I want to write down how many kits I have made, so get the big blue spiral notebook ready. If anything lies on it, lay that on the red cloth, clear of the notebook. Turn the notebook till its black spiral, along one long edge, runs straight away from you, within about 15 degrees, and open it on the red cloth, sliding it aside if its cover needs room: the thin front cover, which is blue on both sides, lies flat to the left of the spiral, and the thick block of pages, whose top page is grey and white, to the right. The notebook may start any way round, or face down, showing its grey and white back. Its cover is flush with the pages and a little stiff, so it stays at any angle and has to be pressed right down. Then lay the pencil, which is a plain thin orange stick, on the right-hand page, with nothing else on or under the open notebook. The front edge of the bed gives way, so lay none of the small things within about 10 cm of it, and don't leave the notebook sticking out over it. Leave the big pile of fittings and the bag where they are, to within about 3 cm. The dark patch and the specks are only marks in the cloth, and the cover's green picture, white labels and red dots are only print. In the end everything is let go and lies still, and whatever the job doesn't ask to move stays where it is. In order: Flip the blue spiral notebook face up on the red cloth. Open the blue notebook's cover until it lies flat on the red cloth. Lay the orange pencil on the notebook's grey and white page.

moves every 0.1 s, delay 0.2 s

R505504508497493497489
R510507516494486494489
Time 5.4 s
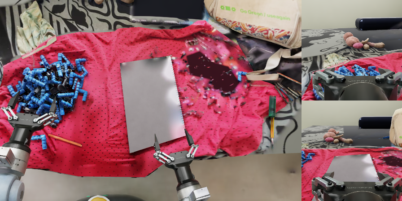C570 R551685283480530593598502521104e580658125 L445682308508528596600502491104e436675147

R518506523494485491479e561505542 L514500504497507502485e469496512
R516507523493485492485e561499545 L528501509495514503485e454495525
R515508523493484492479 L534499512494517505474
R517507523493484492486 L536501511493517505482
R517508523493484492479 L534499512494517504474
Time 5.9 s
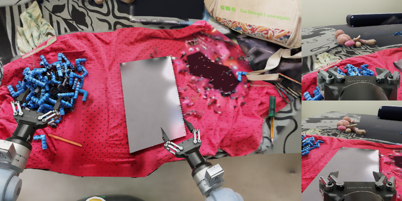C570 R554689290461543582590496544082e599659139 L452683310519534592598503478089e426674152

R518508523493484492485 L533499512494517504482
R516510522493484492479 L532502510494517505473e468487544
R517510523493485492485e539471556 L533503508494517505482e468483545
R516509522493486492479e532470554 L533509504494516505475
R516509520493486492485 L534510503495515504484
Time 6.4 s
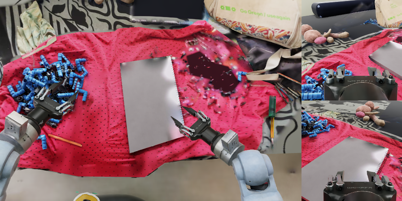C570 R561693301446558561571492570053e620651165 L470683314543546577586505449052e412670171

R511506515495490495491 L524509502496510503490
R511505515496492496485 L522512499497508502486
R509506513496491495487 L528516495496509502488e492490522
R512505516496490495491 L531519493496510503492e493489525
R512505516495490495486 L529518494497510504487
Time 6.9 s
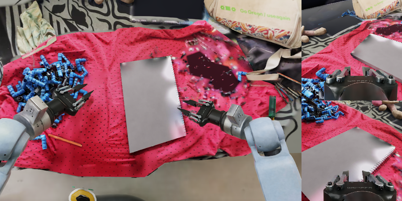C570 R565697308442570542554494584030e628642188 L485688314556554563573504431026e406665186

R512505517495490495487 L530520492496510503489
R509504515496491496491 L528518492496509502492
R507503511497495497500 L518512495498506501500e498493516
R505503509498496498487 L514509497498505501489e496492514
R504503507498494498487 L512510497498505502489
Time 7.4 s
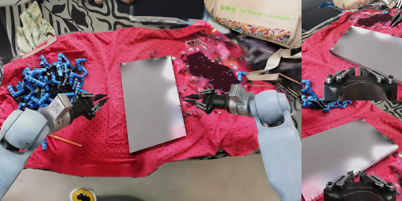C570 R570699315442577526538496593013e626639205 L500697311563560549560502420011e406662196

R504502507498495498493e498489520 L513509496498504502495
R504501507498497498500e500488517 L512508496499503501500
R505502505498497498500 L510507497499503501500e497493511
R504501504499497499500 L507506498e495491511
R502501504499498499500 L504505500500502501500
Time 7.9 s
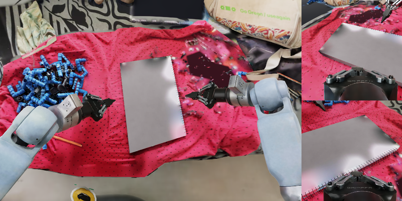C570 R572701318443580518529499596000e624635214 L507701308566563542554500416000e406660202

R502501503499498499500 L505505499499503501500
R501501504499498499500e500490510 L505504499
R501501503499498499500e501489510 L506503499500502501500
R504501502 L504503498e497494507
R503500501 L502501500e496494506
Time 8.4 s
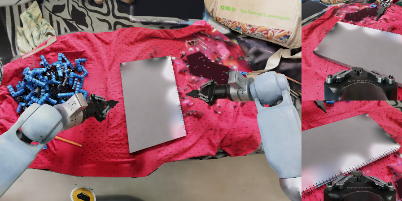C570 R572702319444581515525500597000e623633218 L509703308566564539551500414000e405658205

L498501502
hold
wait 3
R500509498 L500509498
R499519497 L501518497
R497524496 L502523496
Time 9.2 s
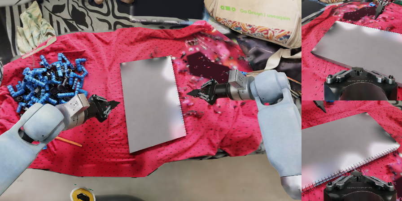C570 R573702320444582515525500597000e623633219 L510704308566564539550501414000e404657207

R495521497 L504520497
R493514498 L507513499e501498505
R491511498e500499502 L509510500e501497507
R488508497e501497501 L510506501
R489505497 L512504502
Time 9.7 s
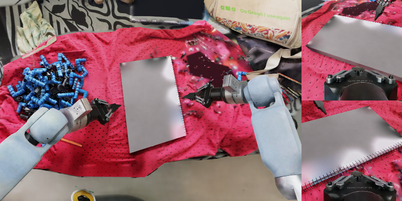C570 R571710319444582515525500597000e622635218 L511712307566564539551501414000e406658207

R481500504 L505500505
R473499508 L494497510
R467498510 L485497512e491488509
R466498510 L483496512e488486508
R474500505 L497497507
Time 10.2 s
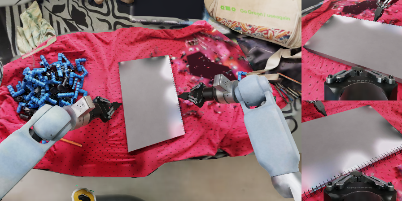C570 R565712320446583515527500596000e621635220 L511714310565565539551501414000e406657209

R483501500 L511498502
R488501497 L517495498
R488501497 L518490496500502497500
R488501497 L519481495500503496500e498494507
R488502497 L519472495501503495500e496491508
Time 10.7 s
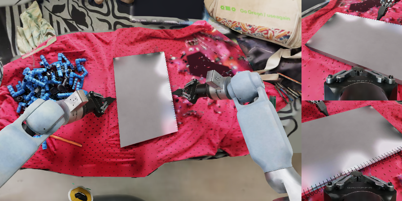C570 R561711323446583516527499596000e618636223 L506714314563566540552502415000e404653212

R487501497499498502500 L520463497503504494500
R486499497500498502500 L522460497503505494500
R485498498500497502500 L523459496502505494500
R484497498500497503500e499497503 L523461495502504494500
R484497497500497503500e500497503 L522467494502504494500
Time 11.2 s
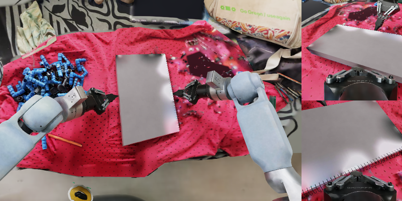C570 R562713322447583516528499596000e618636223 L508703315567563540551501414000e401649214

R483497497500498503500 L519479492501504496500e497490509
R483497497500498503500 L519482492500504496500e497489510
R483497497500497503500 L519484492501504497500
R483497497500497503500 L519484492501504497500
R483497497500498503500 L519486491500504497500
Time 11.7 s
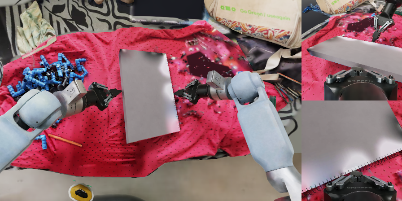C570 R563713323447583516527499596000e618635223 L511694316570559540549501413000e400646217

R483497497500498503500 L518487491500503497500
R483497497500497503500 L518488491500503497500e498491508
R483497497500497503500 L518487491500503496500e498489509
R482497497500497503500 L517489490500504497500
R482496497500498503500 L515494490500504498500
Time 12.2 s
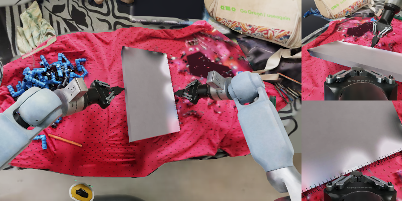C570 R563713323447583516527499596000e618635223 L513690317571557541549501413000e399644218

R482496497500498503500 L514495490500503498500
R482496497500497503500 L513497490499503498500
R482496497500497503500 L513498490499503498500
R482496497500497503500 L512498490499503498500
R482496497500497503500 L512498490499503498500
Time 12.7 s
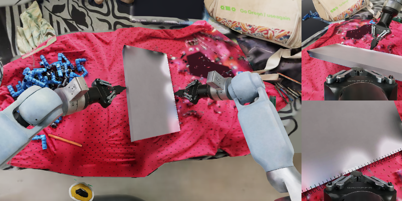C570 R563713323447583516528499596000e619635223 L514688317572557540548501412000e399642220

R482496497500497503500 L512498490499503498500
R482496497500497503500 L512498490499503498500
R483496497500497503500 L519488491500503497500
R485496497500498503500 L526477492500504496500
R487496498500498503500 L534468493501505495500
R488496498500497503500 L538465494502506494500
R486495498500497503500 L529479492500505496500e506491514
R487495499500498503500 L529483492499504497500e508489516
R489494500500498503500 L531485495
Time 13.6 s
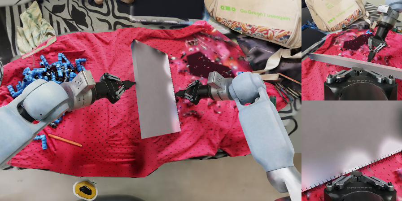C570 R564714322447583515527500596000e619635223 L523676318576551539545501411000e402641224

R489494501500498503500 L526489495
R490494501501498502500 L527491495
R492494502 L530491497499501500500e515491518
R492494502 L527493496e511488517
R503489503503505506500 L525497496
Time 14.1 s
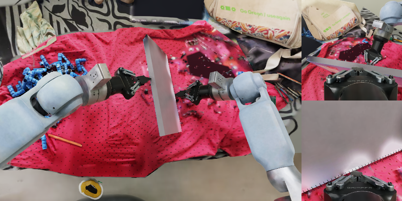C570 R564714322446583514526500596000e619635222 L534667319578549538544501410000e407638231

R515485504506512510500 L529498499
R519481503507515510500 L530499499
R515479500506515509500 L525502498e515488515
R507472501506515509500 L522504497e512484515
R507472500506515509500 L521505497
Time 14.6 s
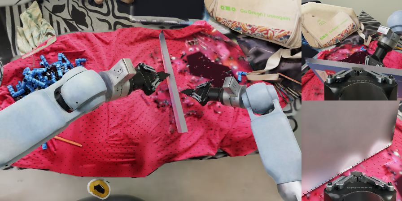C570 R570705325439572533545497589000e626634211 L548661321579548539544500410000e416634239

R506470499507515509500 L521506497
R507469499506515509500 L521507497
R504467498506514509500 L521508498e515486513
R502465499506514509500 L522508498e515483514
R499478497504509505500 L514509497
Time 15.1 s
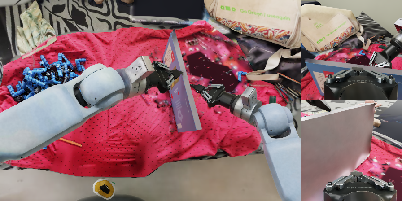C570 R574688326441556558569498573000e633632195 L558660323579548538544500410000e423630245

R499478497503505503500 L516510498
R501471499502506504500 L521511499
R505471501502504502500 L525512500e522488511
R504478499 L524513500e521486511
R504488499 L517505499
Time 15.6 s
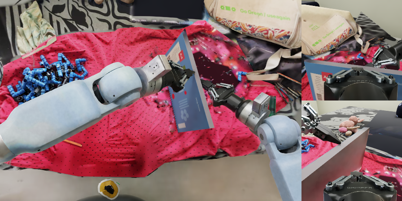C570 R575676326444548568577500564000e636629187 L567660324579548538543500410000e429626249

R503493500 L512496499
R503499500 L495488497
R505500501 L482481495e479479502
R505501501 L470490496e469481498
R505501501 L468503494501500501500
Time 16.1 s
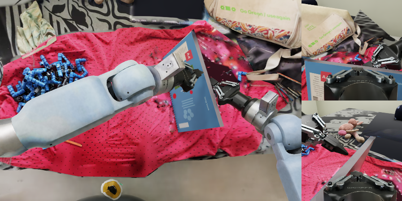C570 R577671326445548568577500563000e637627186 L571658324578550537543499410000e433620252

R505501501 L471512490499499501500
R507502501 L478520491499497501500
R508502501 L483528492498496501500e487505493
R507502501 L488530491498496502500e491503495
R506503502 L492531495499495503500
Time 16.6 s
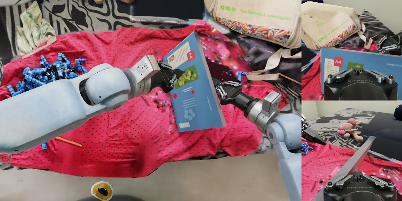C570 R580672327445548568577500563000e637627186 L556663322576551541548500412000e420618249

R507503502 L499534495498494502500
R508504502 L501539494497494502500
R508505501 L502539494497494502500
R508505501 L501539497498493502500
R507505501 L501539496498494502500
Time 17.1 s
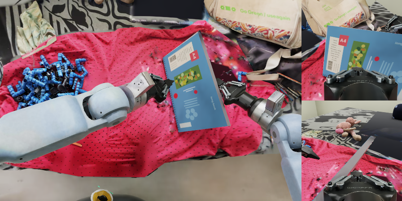C570 R584673328445548568577500563000e637626187 L553678322569555547556500417000e421623247

R507506502 L501540495498494502500
R508507502 L500539497498493502500
R509508502 L501540496497493502500
R510509502 L502539497497494502500
R511511502 L503539498498494502500
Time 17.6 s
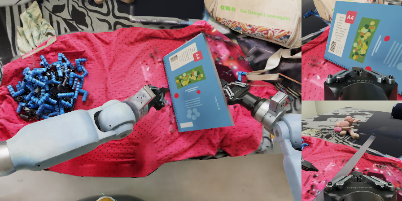C570 R588676328445548568577499563000e637627187 L552696321560559554567500425000e426633245

R508509501 L503528498499496502500
R509511502 L506519497
R511512502 L508513501
R514517502 L511511500
R514518503 L512508499
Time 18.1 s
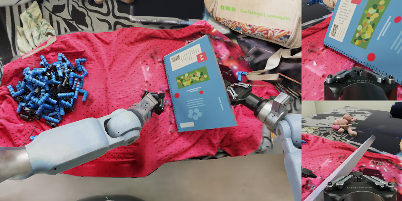C570 R594681329445548568577499563000e636629189 L554710322555561557572501430000e433639243

R514520503 L513503499
R515522503 L512502499
R515526503 L509501500
R515529504 L507501499
R512531503 L507500498
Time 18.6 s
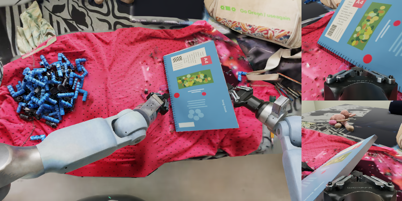C570 R603692331445548568577499563000e633633192 L558712323554561557572501430000e438640243

R509532502 L508500497
R507531501 L507499497
R506529501 L507498496
R507520500 L507498495
R509511500 L507498495
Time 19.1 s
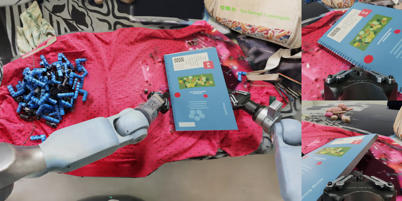C570 R609707332445549568577499563000e628639198 L559713323554562557572501431000e439640244

R513505502 L506498496
R515502504 L503499498
R516500505
R517498505
R517498504499500499500 L499498500
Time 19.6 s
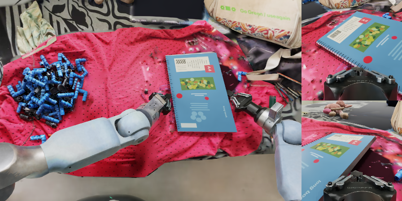C570 R615710332445549568577500563000e626640202 L560712322555562556571500430000e440640244

R518498503499499498500 L497497499
R510496503497494494500 L495489496
R504498502496491490500 L492483495
R500496503498494493500 L493485498
R501497501497493492500 L496494501
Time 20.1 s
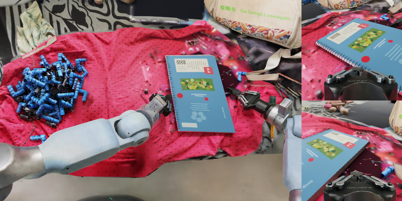C570 R621709333444556561572496570000e625637211 L560709320555562556571500430000e438640244

R501499499495490489500 L497500502
R501493503496489488500 L496501503
R500495502496488488500 L496501503
R499496502495488488500 L496501503
R499495503495489488500 L496501502
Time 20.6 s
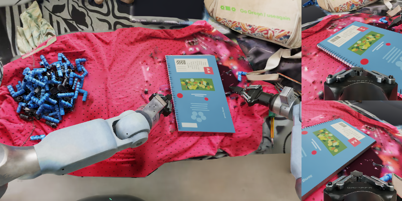C570 R622708333446568549559489580000e624631218 L560707320556561556571500430000e436639244

R500496503496488488500 L497501502
R499496502496488488500
R499496502495489487500
R499496502495488487500
R497495503495487488500
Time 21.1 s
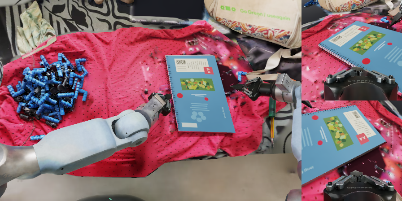C570 R623707332455584532538485592000e620624229 L559707320555561556571500430000e436639244

R498495503495488488500
R501495502496489488500
R500496501496488488500
R499496501495488487500
R498496503495488487500
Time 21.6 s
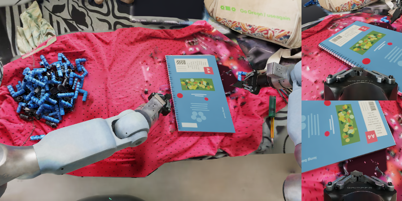C570 R624705332472595515511488599000e615618238 L559707320555561557571500430000e436639244

R498496503495488488500
R499496501495488488500
R500496501495488488500e492489510 Le500495503
R499496502495487487500 Le500495503
R499497502498492492500
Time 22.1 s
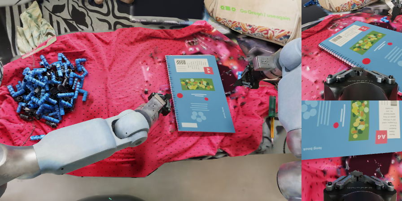C570 R625703332491600503491496599000e610614244 L559707320555562556571500430000e436639244

R497499501500498498500
hold
R500502500
R499502500
R499502500
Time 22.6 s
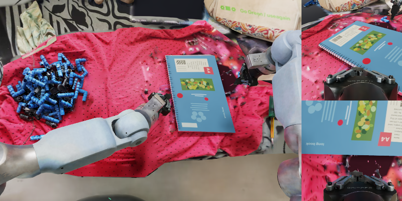C570 R625702333500600500482500598000e608612245 L559707320555561557571500430000e436638244

R498502500
R498501500
hold
hold
hold
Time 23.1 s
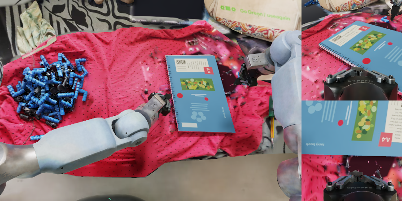C570 R624702333500600500482500598000e609612245 L559707320555562556571500430000e436638245

hold
R493509490500503500500 L498506497500503500500
R486517480500506500500 L496513495500506500500
R489514484 L493512498500504500500
R488507495 L498508502
R490505501 L506506501
R490506499e501496500 L510506499
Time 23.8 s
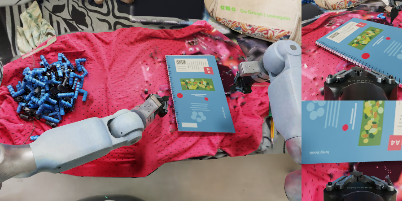C570 R621707327500600500487500599000e614615239 L558710319558561554568500427000e435638244

R490504499e502494500 L510505499
R489500499 L507502499
R485499499 L503502499
R486496499 L502501499
R488493499 L503499498
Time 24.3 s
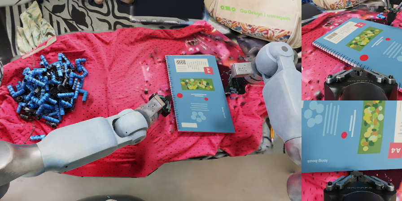C570 R617709327501600500489500599000e615613239 L561712320558561554568500427000e438639245

R489486500 L505498497e501505497
R489479501e505484500 L506497496e501505497
R486473502500499507500e505482501 L507496496
R484471501499498511500 L507495497
R482469501499499516500 L507496497
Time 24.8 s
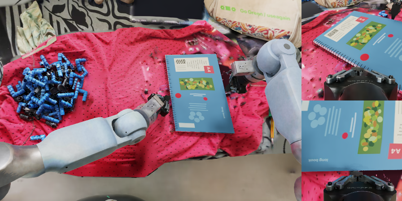C570 R614702326499600499488501599000e617610238 L560713321557562554568501427000e438640244

R481469501499500520500 L507496496
R479470501498500521500 L507495496
R477471501498500520500e490473514 L507495496
R477472501498499518500 L507495496
R487471498498500514500 L507496496
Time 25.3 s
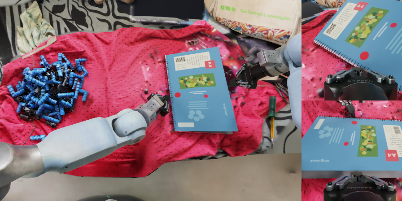C570 R603687325464593495487500599000e616603241 L560713321557562554568501427000e438639244

R497480498498501508500 L505497497
R491478496498502508500 L488481496
R478473494498503512500 L470465496
R470474494498504508500 L463463500501499501514
R471480494498504502500 L466471500501499501507
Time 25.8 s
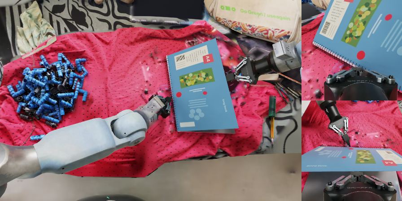C570 R592674325443582496491499600000e613587244 L557706318559561553567499426000e433638243

R465480495500503501500 L469478496500499500505
R476486495e505476490 L477486501
R476489494500502500500e503479491 L475490500501497500508
R472490495499504499500 L467491497501496500509
R461485494500503500500 L459491498501495500507
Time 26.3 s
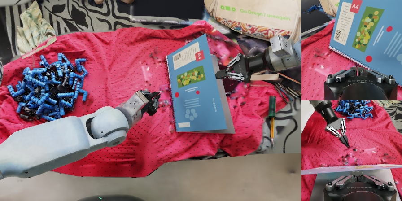C570 R581667323442582499499500600000e617576239 L545695316558560555568500427006e418632241

R475490495 L474495498500497500500
R475493494500502501500 L475495497500497500511
R470496495500505500500 L467493497501496500511
R461495493500504500500 L459492498501495500508
R473496494 L473495498500497501500
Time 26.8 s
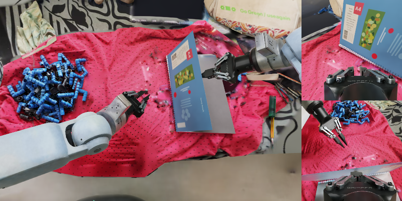C570 R568664321443582503505500600000e618570236 L531691315556559558572500431019e408631236

R474500494500501501500 L474495498500497501511
R469503497500504500500 L467493497501496500510
R461503493499504500500e501503500 L458491498501495500507
R472500494e502504500 L473496497500497500500e482489488
R473505495500501501500 L474495498501497500511
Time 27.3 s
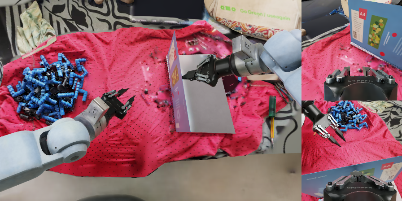C570 R551665319444583507513500599000e618567234 L515686312552558563577501436033e395627228

R472512497500504500500 L467493497501496501511
R463514493499504500500 L458492497501495501508
R475508493 L474494498501497500500
R477511494500501500500e499508504 L473494499500497500511
R475518497500504500500e498512507 L467493497500496500510
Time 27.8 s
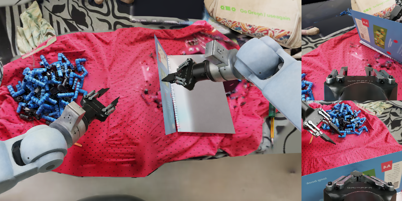C570 R539669317445583510518500598000e617568236 L503682310550557566580501439043e386622220

R468522492499504501500 L458491498501495500507
R478514493 L474494498501497500500
R480516494500501500500 L473495498501497500511e487497479
R479523498500504499500 L467493496501496500511e485494474
R474529493499504500500 L458493496500494501508
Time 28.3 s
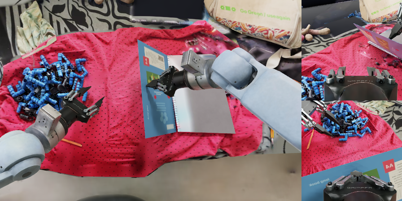C570 R528677317446583514525499597000e615573240 L489677308548554569582500443056e378617209

R483518495e496514507 L474495497500497500500
R487520496499502500500e497516506 L475495498500497500511
R486526499500504500500 L466493497500496500510
R483534496499504500500 L459491496501495500508
R488522496 L472495498501496500500
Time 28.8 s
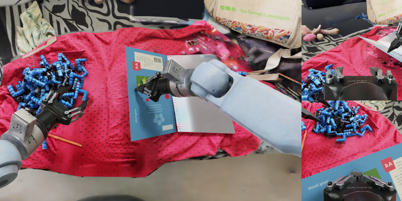C570 R520690315448583518531499595000e612579244 L474673306544554572586500448071e372612198

R491521498500503500500 L473496497500497501511
R493527502501505500500 L467493496500496500510
R491536496499504500500 L458491497501495500507
R495524497 L473494498501497500500
R497513500e499514501 L472495498500496501511
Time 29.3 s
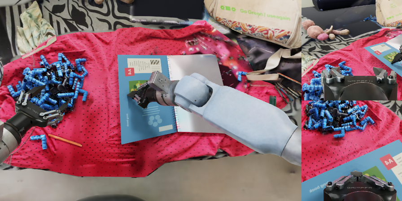C570 R515703314449584520537499593000e608586248 L461670304540552575588500453082e368606188

R499510502e500512500 L467493496500496500511
R500512501 L461491496501495500508
R501508501 L471495498501496501500
R499505501 L477496498500497501510
R499503500 L478496497500498500510
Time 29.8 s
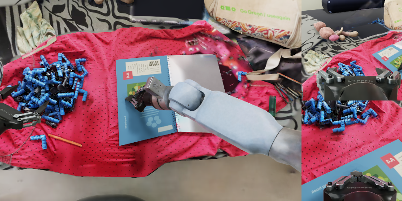C570 R514711314449584521538500593000e607593249 L447665302536551578591500458093e366598176

R500503500 L477496499500497500508
R500502500 L480497500500497500500
R500502500 L482498500
R499502500 L483498500
L485499501500497501500
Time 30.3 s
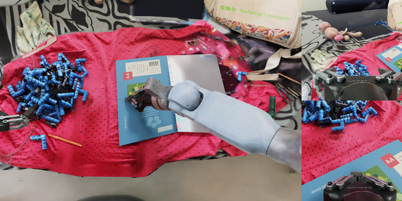C570 R514712314449584521538500593000e606593249 L440663300535550579592499460103e365595170

R500502500 L486498501500497501500
L487498500
L487498500
L489500500
L491500501
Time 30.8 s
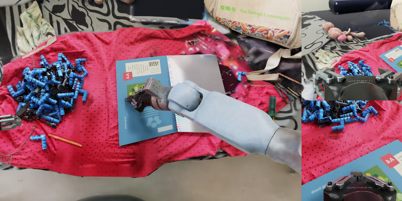C570 R515712314449584521538500593000e606594250 L436662300534550580592499461103e365593168

L493501501
L493501501
L493501501
L493501501
L495501501
L497501501
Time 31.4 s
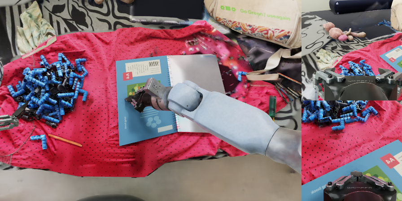C570 R514712314449584521538500593000e606594250 L435662300533550580592500462103e365593167

L498501500
hold
hold
hold
hold
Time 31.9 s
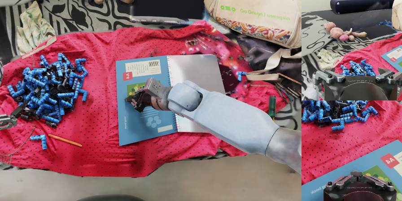C570 R514712314449584521538500593000e606594250 L434662300533550580593500462103e365593167

R500503500
R500505500
R500506500
R500505500
R500502500
R501502500
hold
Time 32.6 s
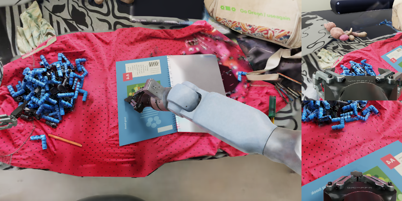C570 R514714314449584521538500593000e606594250 L434662300533550580593500462103e365593167

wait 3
R491490491501500500514
R482479482501499500507
R472482474501497501508
R469489477502498501500
R471497474501498501500
R469497473501497501507
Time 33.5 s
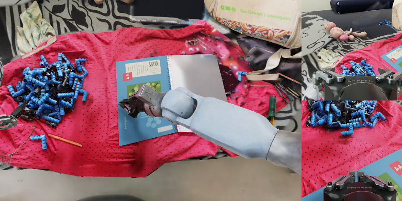C570 R508710307450583522537498593008e606593250 L434662300533550580593500462103e365593167

R470497473501497501507
R469497473501497501505e495509503
R470498473501498501507e494511503
R470498473501498501506
R470497473501498501505
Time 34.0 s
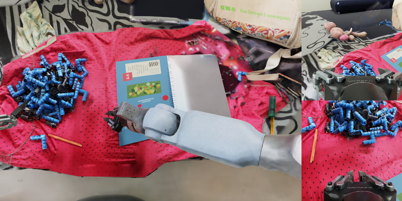C570 R493710294448583523534495594016e603596252 L434662300533550580593500462103e365593167

R471497474501498501508
R471497474501497501507
R473498476501497501505
R482498484
R486498487500499501506
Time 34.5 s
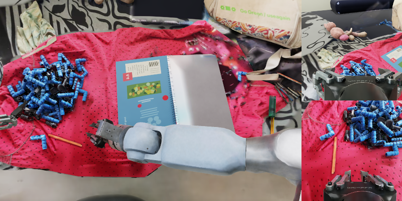C570 R481710282447582523531493595025e598600254 L434662300533550580593500462103e365593167

R486497489501500501506e489498506
R485497487500499501505e487497507
R489498490
R492497496
R492497495501499500500
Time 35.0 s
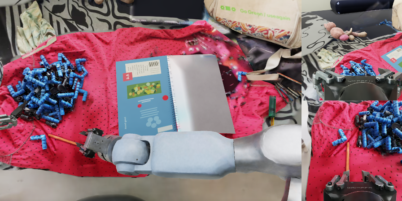C570 R474710275446581522529493595031e592601257 L434662300533550580593500462103e365593167

R492498494
R492498494
R493498495e493495504
R494497496e492494504
R497497498
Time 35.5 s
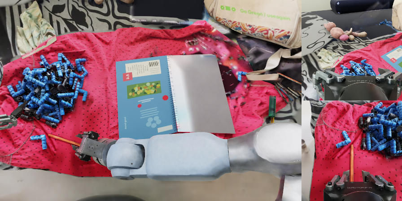C570 R471710272446581522529493596031e590602258 L434662300533550580593500462103e365593167

R498497500
R499497501
R499497501
R499497501
R499497501
R499498501
hold
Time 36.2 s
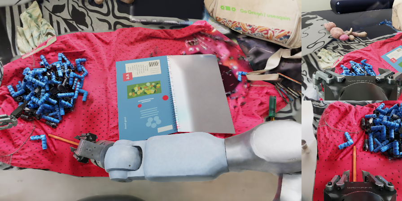C570 R470710272446581522528493596031e588601259 L434662300533550580593500462103e365593167

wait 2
R497501501
R495502502
R494502502
R495504502
R494504502
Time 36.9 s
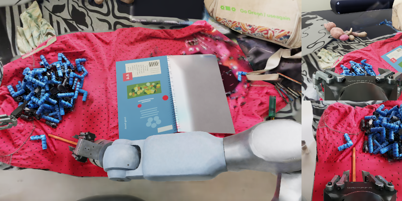C570 R469710272446581523528492596031e587601259 L434662300533550580593500462103e365593167

R495504501
R494503500
R494504501
R495504501
R495505501
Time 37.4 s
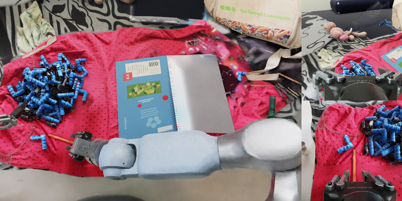C570 R466711273446581523528492596031e584602260 L434662300533550580593500462103e365593167

R494505501
R495504501
R496505501
R495506500
R496506500
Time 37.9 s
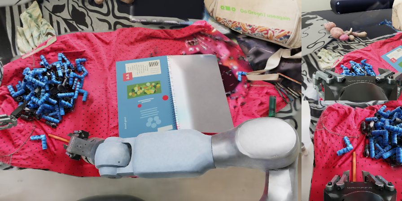C570 R464713274446581523528492596031e582604260 L434662300533550580593500462103e365593167

R496506500
R495506500
R496506500
R498505500
R499506499
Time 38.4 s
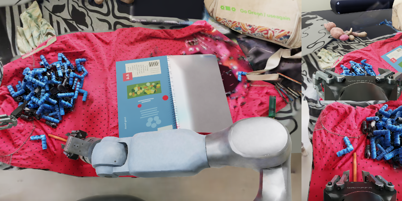C570 R462715274446581523529492596031e579605261 L434662300533550580593500462103e365593167

R499506498
R501507498
R501507498
R501508498
R500500500500500500500
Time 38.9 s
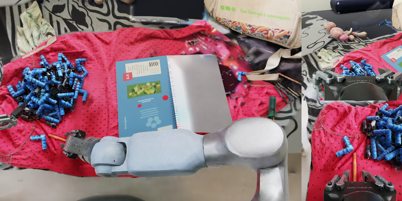C570 R461716275446581523529492595031e579606261 L434662300533550580593500462103e365593167

R500500500
hold
hold
R500502500
R500503500
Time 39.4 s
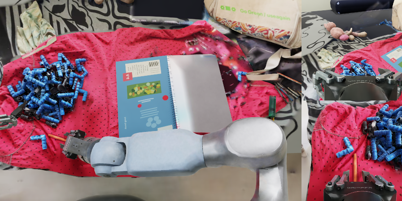C570 R460716275445580523529492596031e578607261 L434662300533550580593500462103e365593167

R501503500500500500469
R501503500500500500469
R501503500500500500479
R501502499
R501502499
R501502499
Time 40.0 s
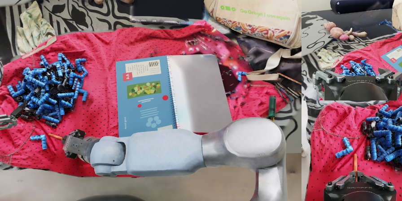C570 R460717275445580523529492595005e579606261 L434662300533550580593500462103e365593167

R501501499
R501501499
R501501499
R501501499
R501501499
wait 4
R508481502
R515462504
R520458512500500500496
R522467512
R527476513
R516484509
R517489509
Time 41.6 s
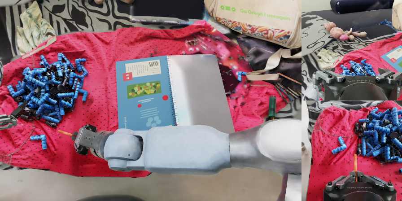C570 R471705278446582521529494596005e589597258 L434662300533550580593500462103e365593167

R525490511500500500496
R533490516e522480488
R517491512e510484494
R518493511501500500496
R525494512
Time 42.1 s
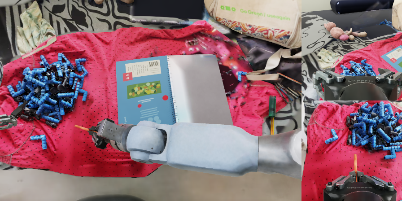C570 R484702282447582521529494596005e600590254 L434662300533550580593500462103e365593167

R534494517501500499496
R519495512
R518494513
R525495513
R534495518500501500496
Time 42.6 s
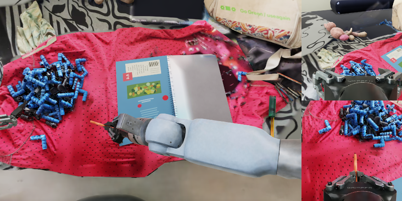C570 R497702285448583520528495596005e607586249 L434662300533550580593500462103e365593167

R519494513
R519493514
R525494513
R535495519501501499496
R520495514e511501489
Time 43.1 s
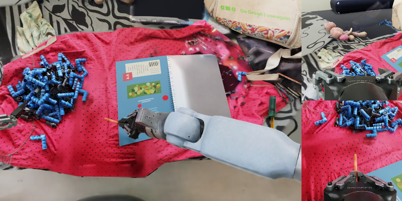C570 R512702290449584518528496596005e614583243 L434662300533550580593500462103e365593167

R519494515e512503488
R524494513
R533495517
R520494514
R520494514501501500496
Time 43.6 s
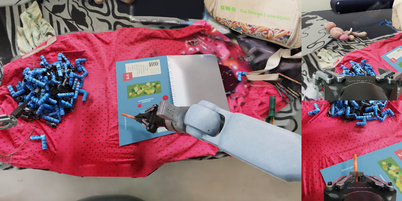C570 R524702294450585518528497596005e620583237 L434662300533550580593500462103e365593167

R525494514
R535495519501501499496
R521495514
R520494515e507505491
R526494515e509506489
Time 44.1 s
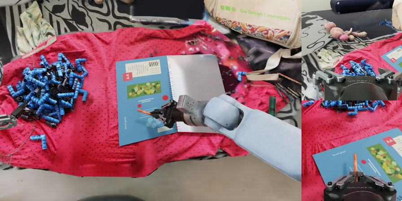C570 R538702299451585517529498596005e624582233 L434662300533550580593500462103e365593167

R534495519501501500496
R520495514
R521495514
R526494514501500500496
R536494519
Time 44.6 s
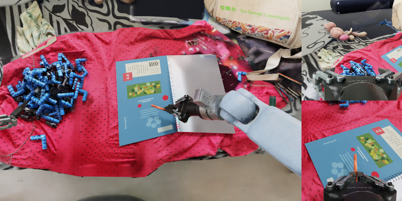C570 R551702303451586516528498596005e627584229 L434662300533550580593500462103e365593167

R521494515
R522494515501500499496e503505496
R527494514e503507496
R535495519
R522496514
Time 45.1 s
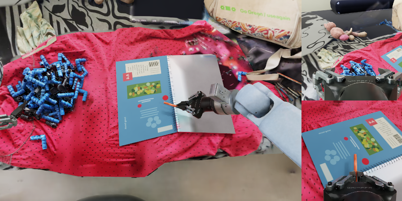C570 R565701308452587515528499596005e628584227 L434662300533550580593500462103e365593167

R521495514501501499496
R526495513
R530495516
R522496513
R516501511500500499496
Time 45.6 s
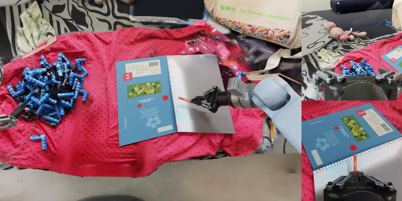C570 R579701313453587515529499596005e629586227 L434662300533550580593500462103e365593167

R512504509
R510505509e498509503
R509503508e500509501
R505501508
R505500508
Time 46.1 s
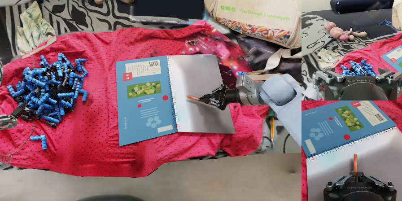C570 R586704315454588514529500596005e628588229 L434662300533550580593500462103e365593167

R503499507
R501498507
R499499507
R497501506
R496499506
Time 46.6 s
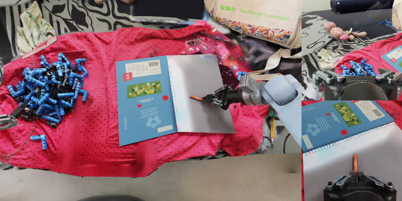C570 R590706316454588514530500595005e627590229 L434662300533550580593500462103e365593167

R496497506
R496496506
R496496505
R496496505
R497497504
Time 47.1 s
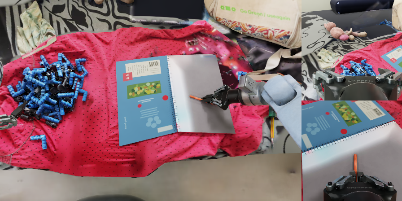C570 R590707316454588514530500595005e627591230 L434662300533550580593500462103e365593167

R498498503
R499498502
hold
hold
R500499501500500500519
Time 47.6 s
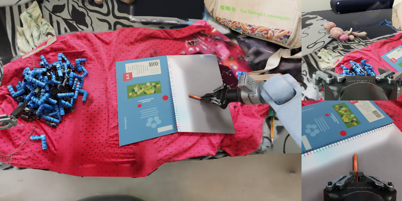C570 R589706317454587515529499596005e627590230 L434662300533550580593500462103e365593167

R500498501500500500519
R500487500500500500516
R500475500500500500506
R516469492500500500522
R530470483500500500521
R540472478500501500535
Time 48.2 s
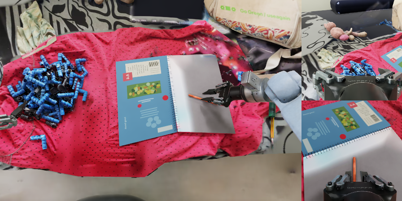C570 R590698317454587515528499596028e629588226 L434662300533550580593500462103e365593167

R537471478500500500525
R536470480500500500536
R536470480500500501525e513502470
R538471480500500501536e512505471
R538470482501501501525
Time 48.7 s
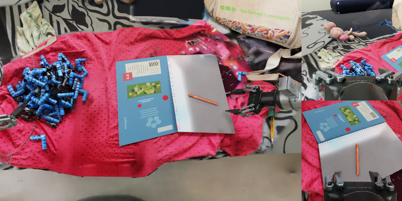C570 R608684307454588515528499596073e636584213 L434662300533550580593500462103e365593167

R522482490501501500516
R507493498500501500505
hold
hold
hold
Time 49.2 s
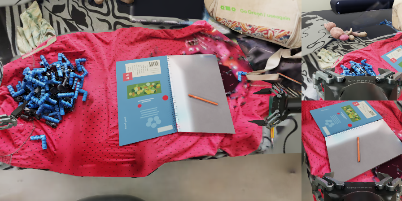C570 R619675302454587515529499596103e640585205 L434662300533550580593500462103e365593167

hold
hold
hold
hold
hold
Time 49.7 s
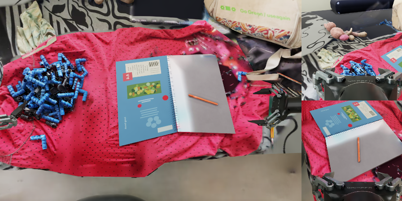C570 R619675302454587515529499596103e640585205 L434662300533550580593500462103e365593167

hold
hold
hold
hold
hold
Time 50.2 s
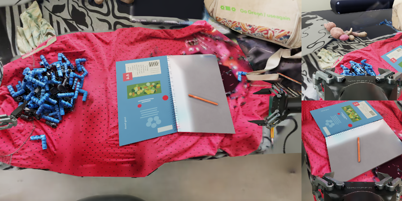C570 R619675302454587515529499596103e640585205 L434662300533550580593500462103e365593167

hold
hold
hold
hold
hold
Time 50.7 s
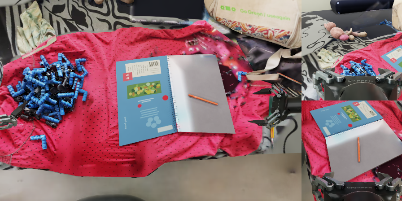C570 R619675302454587515529499596103e640585205 L434662300533550580593500462103e365593167

done
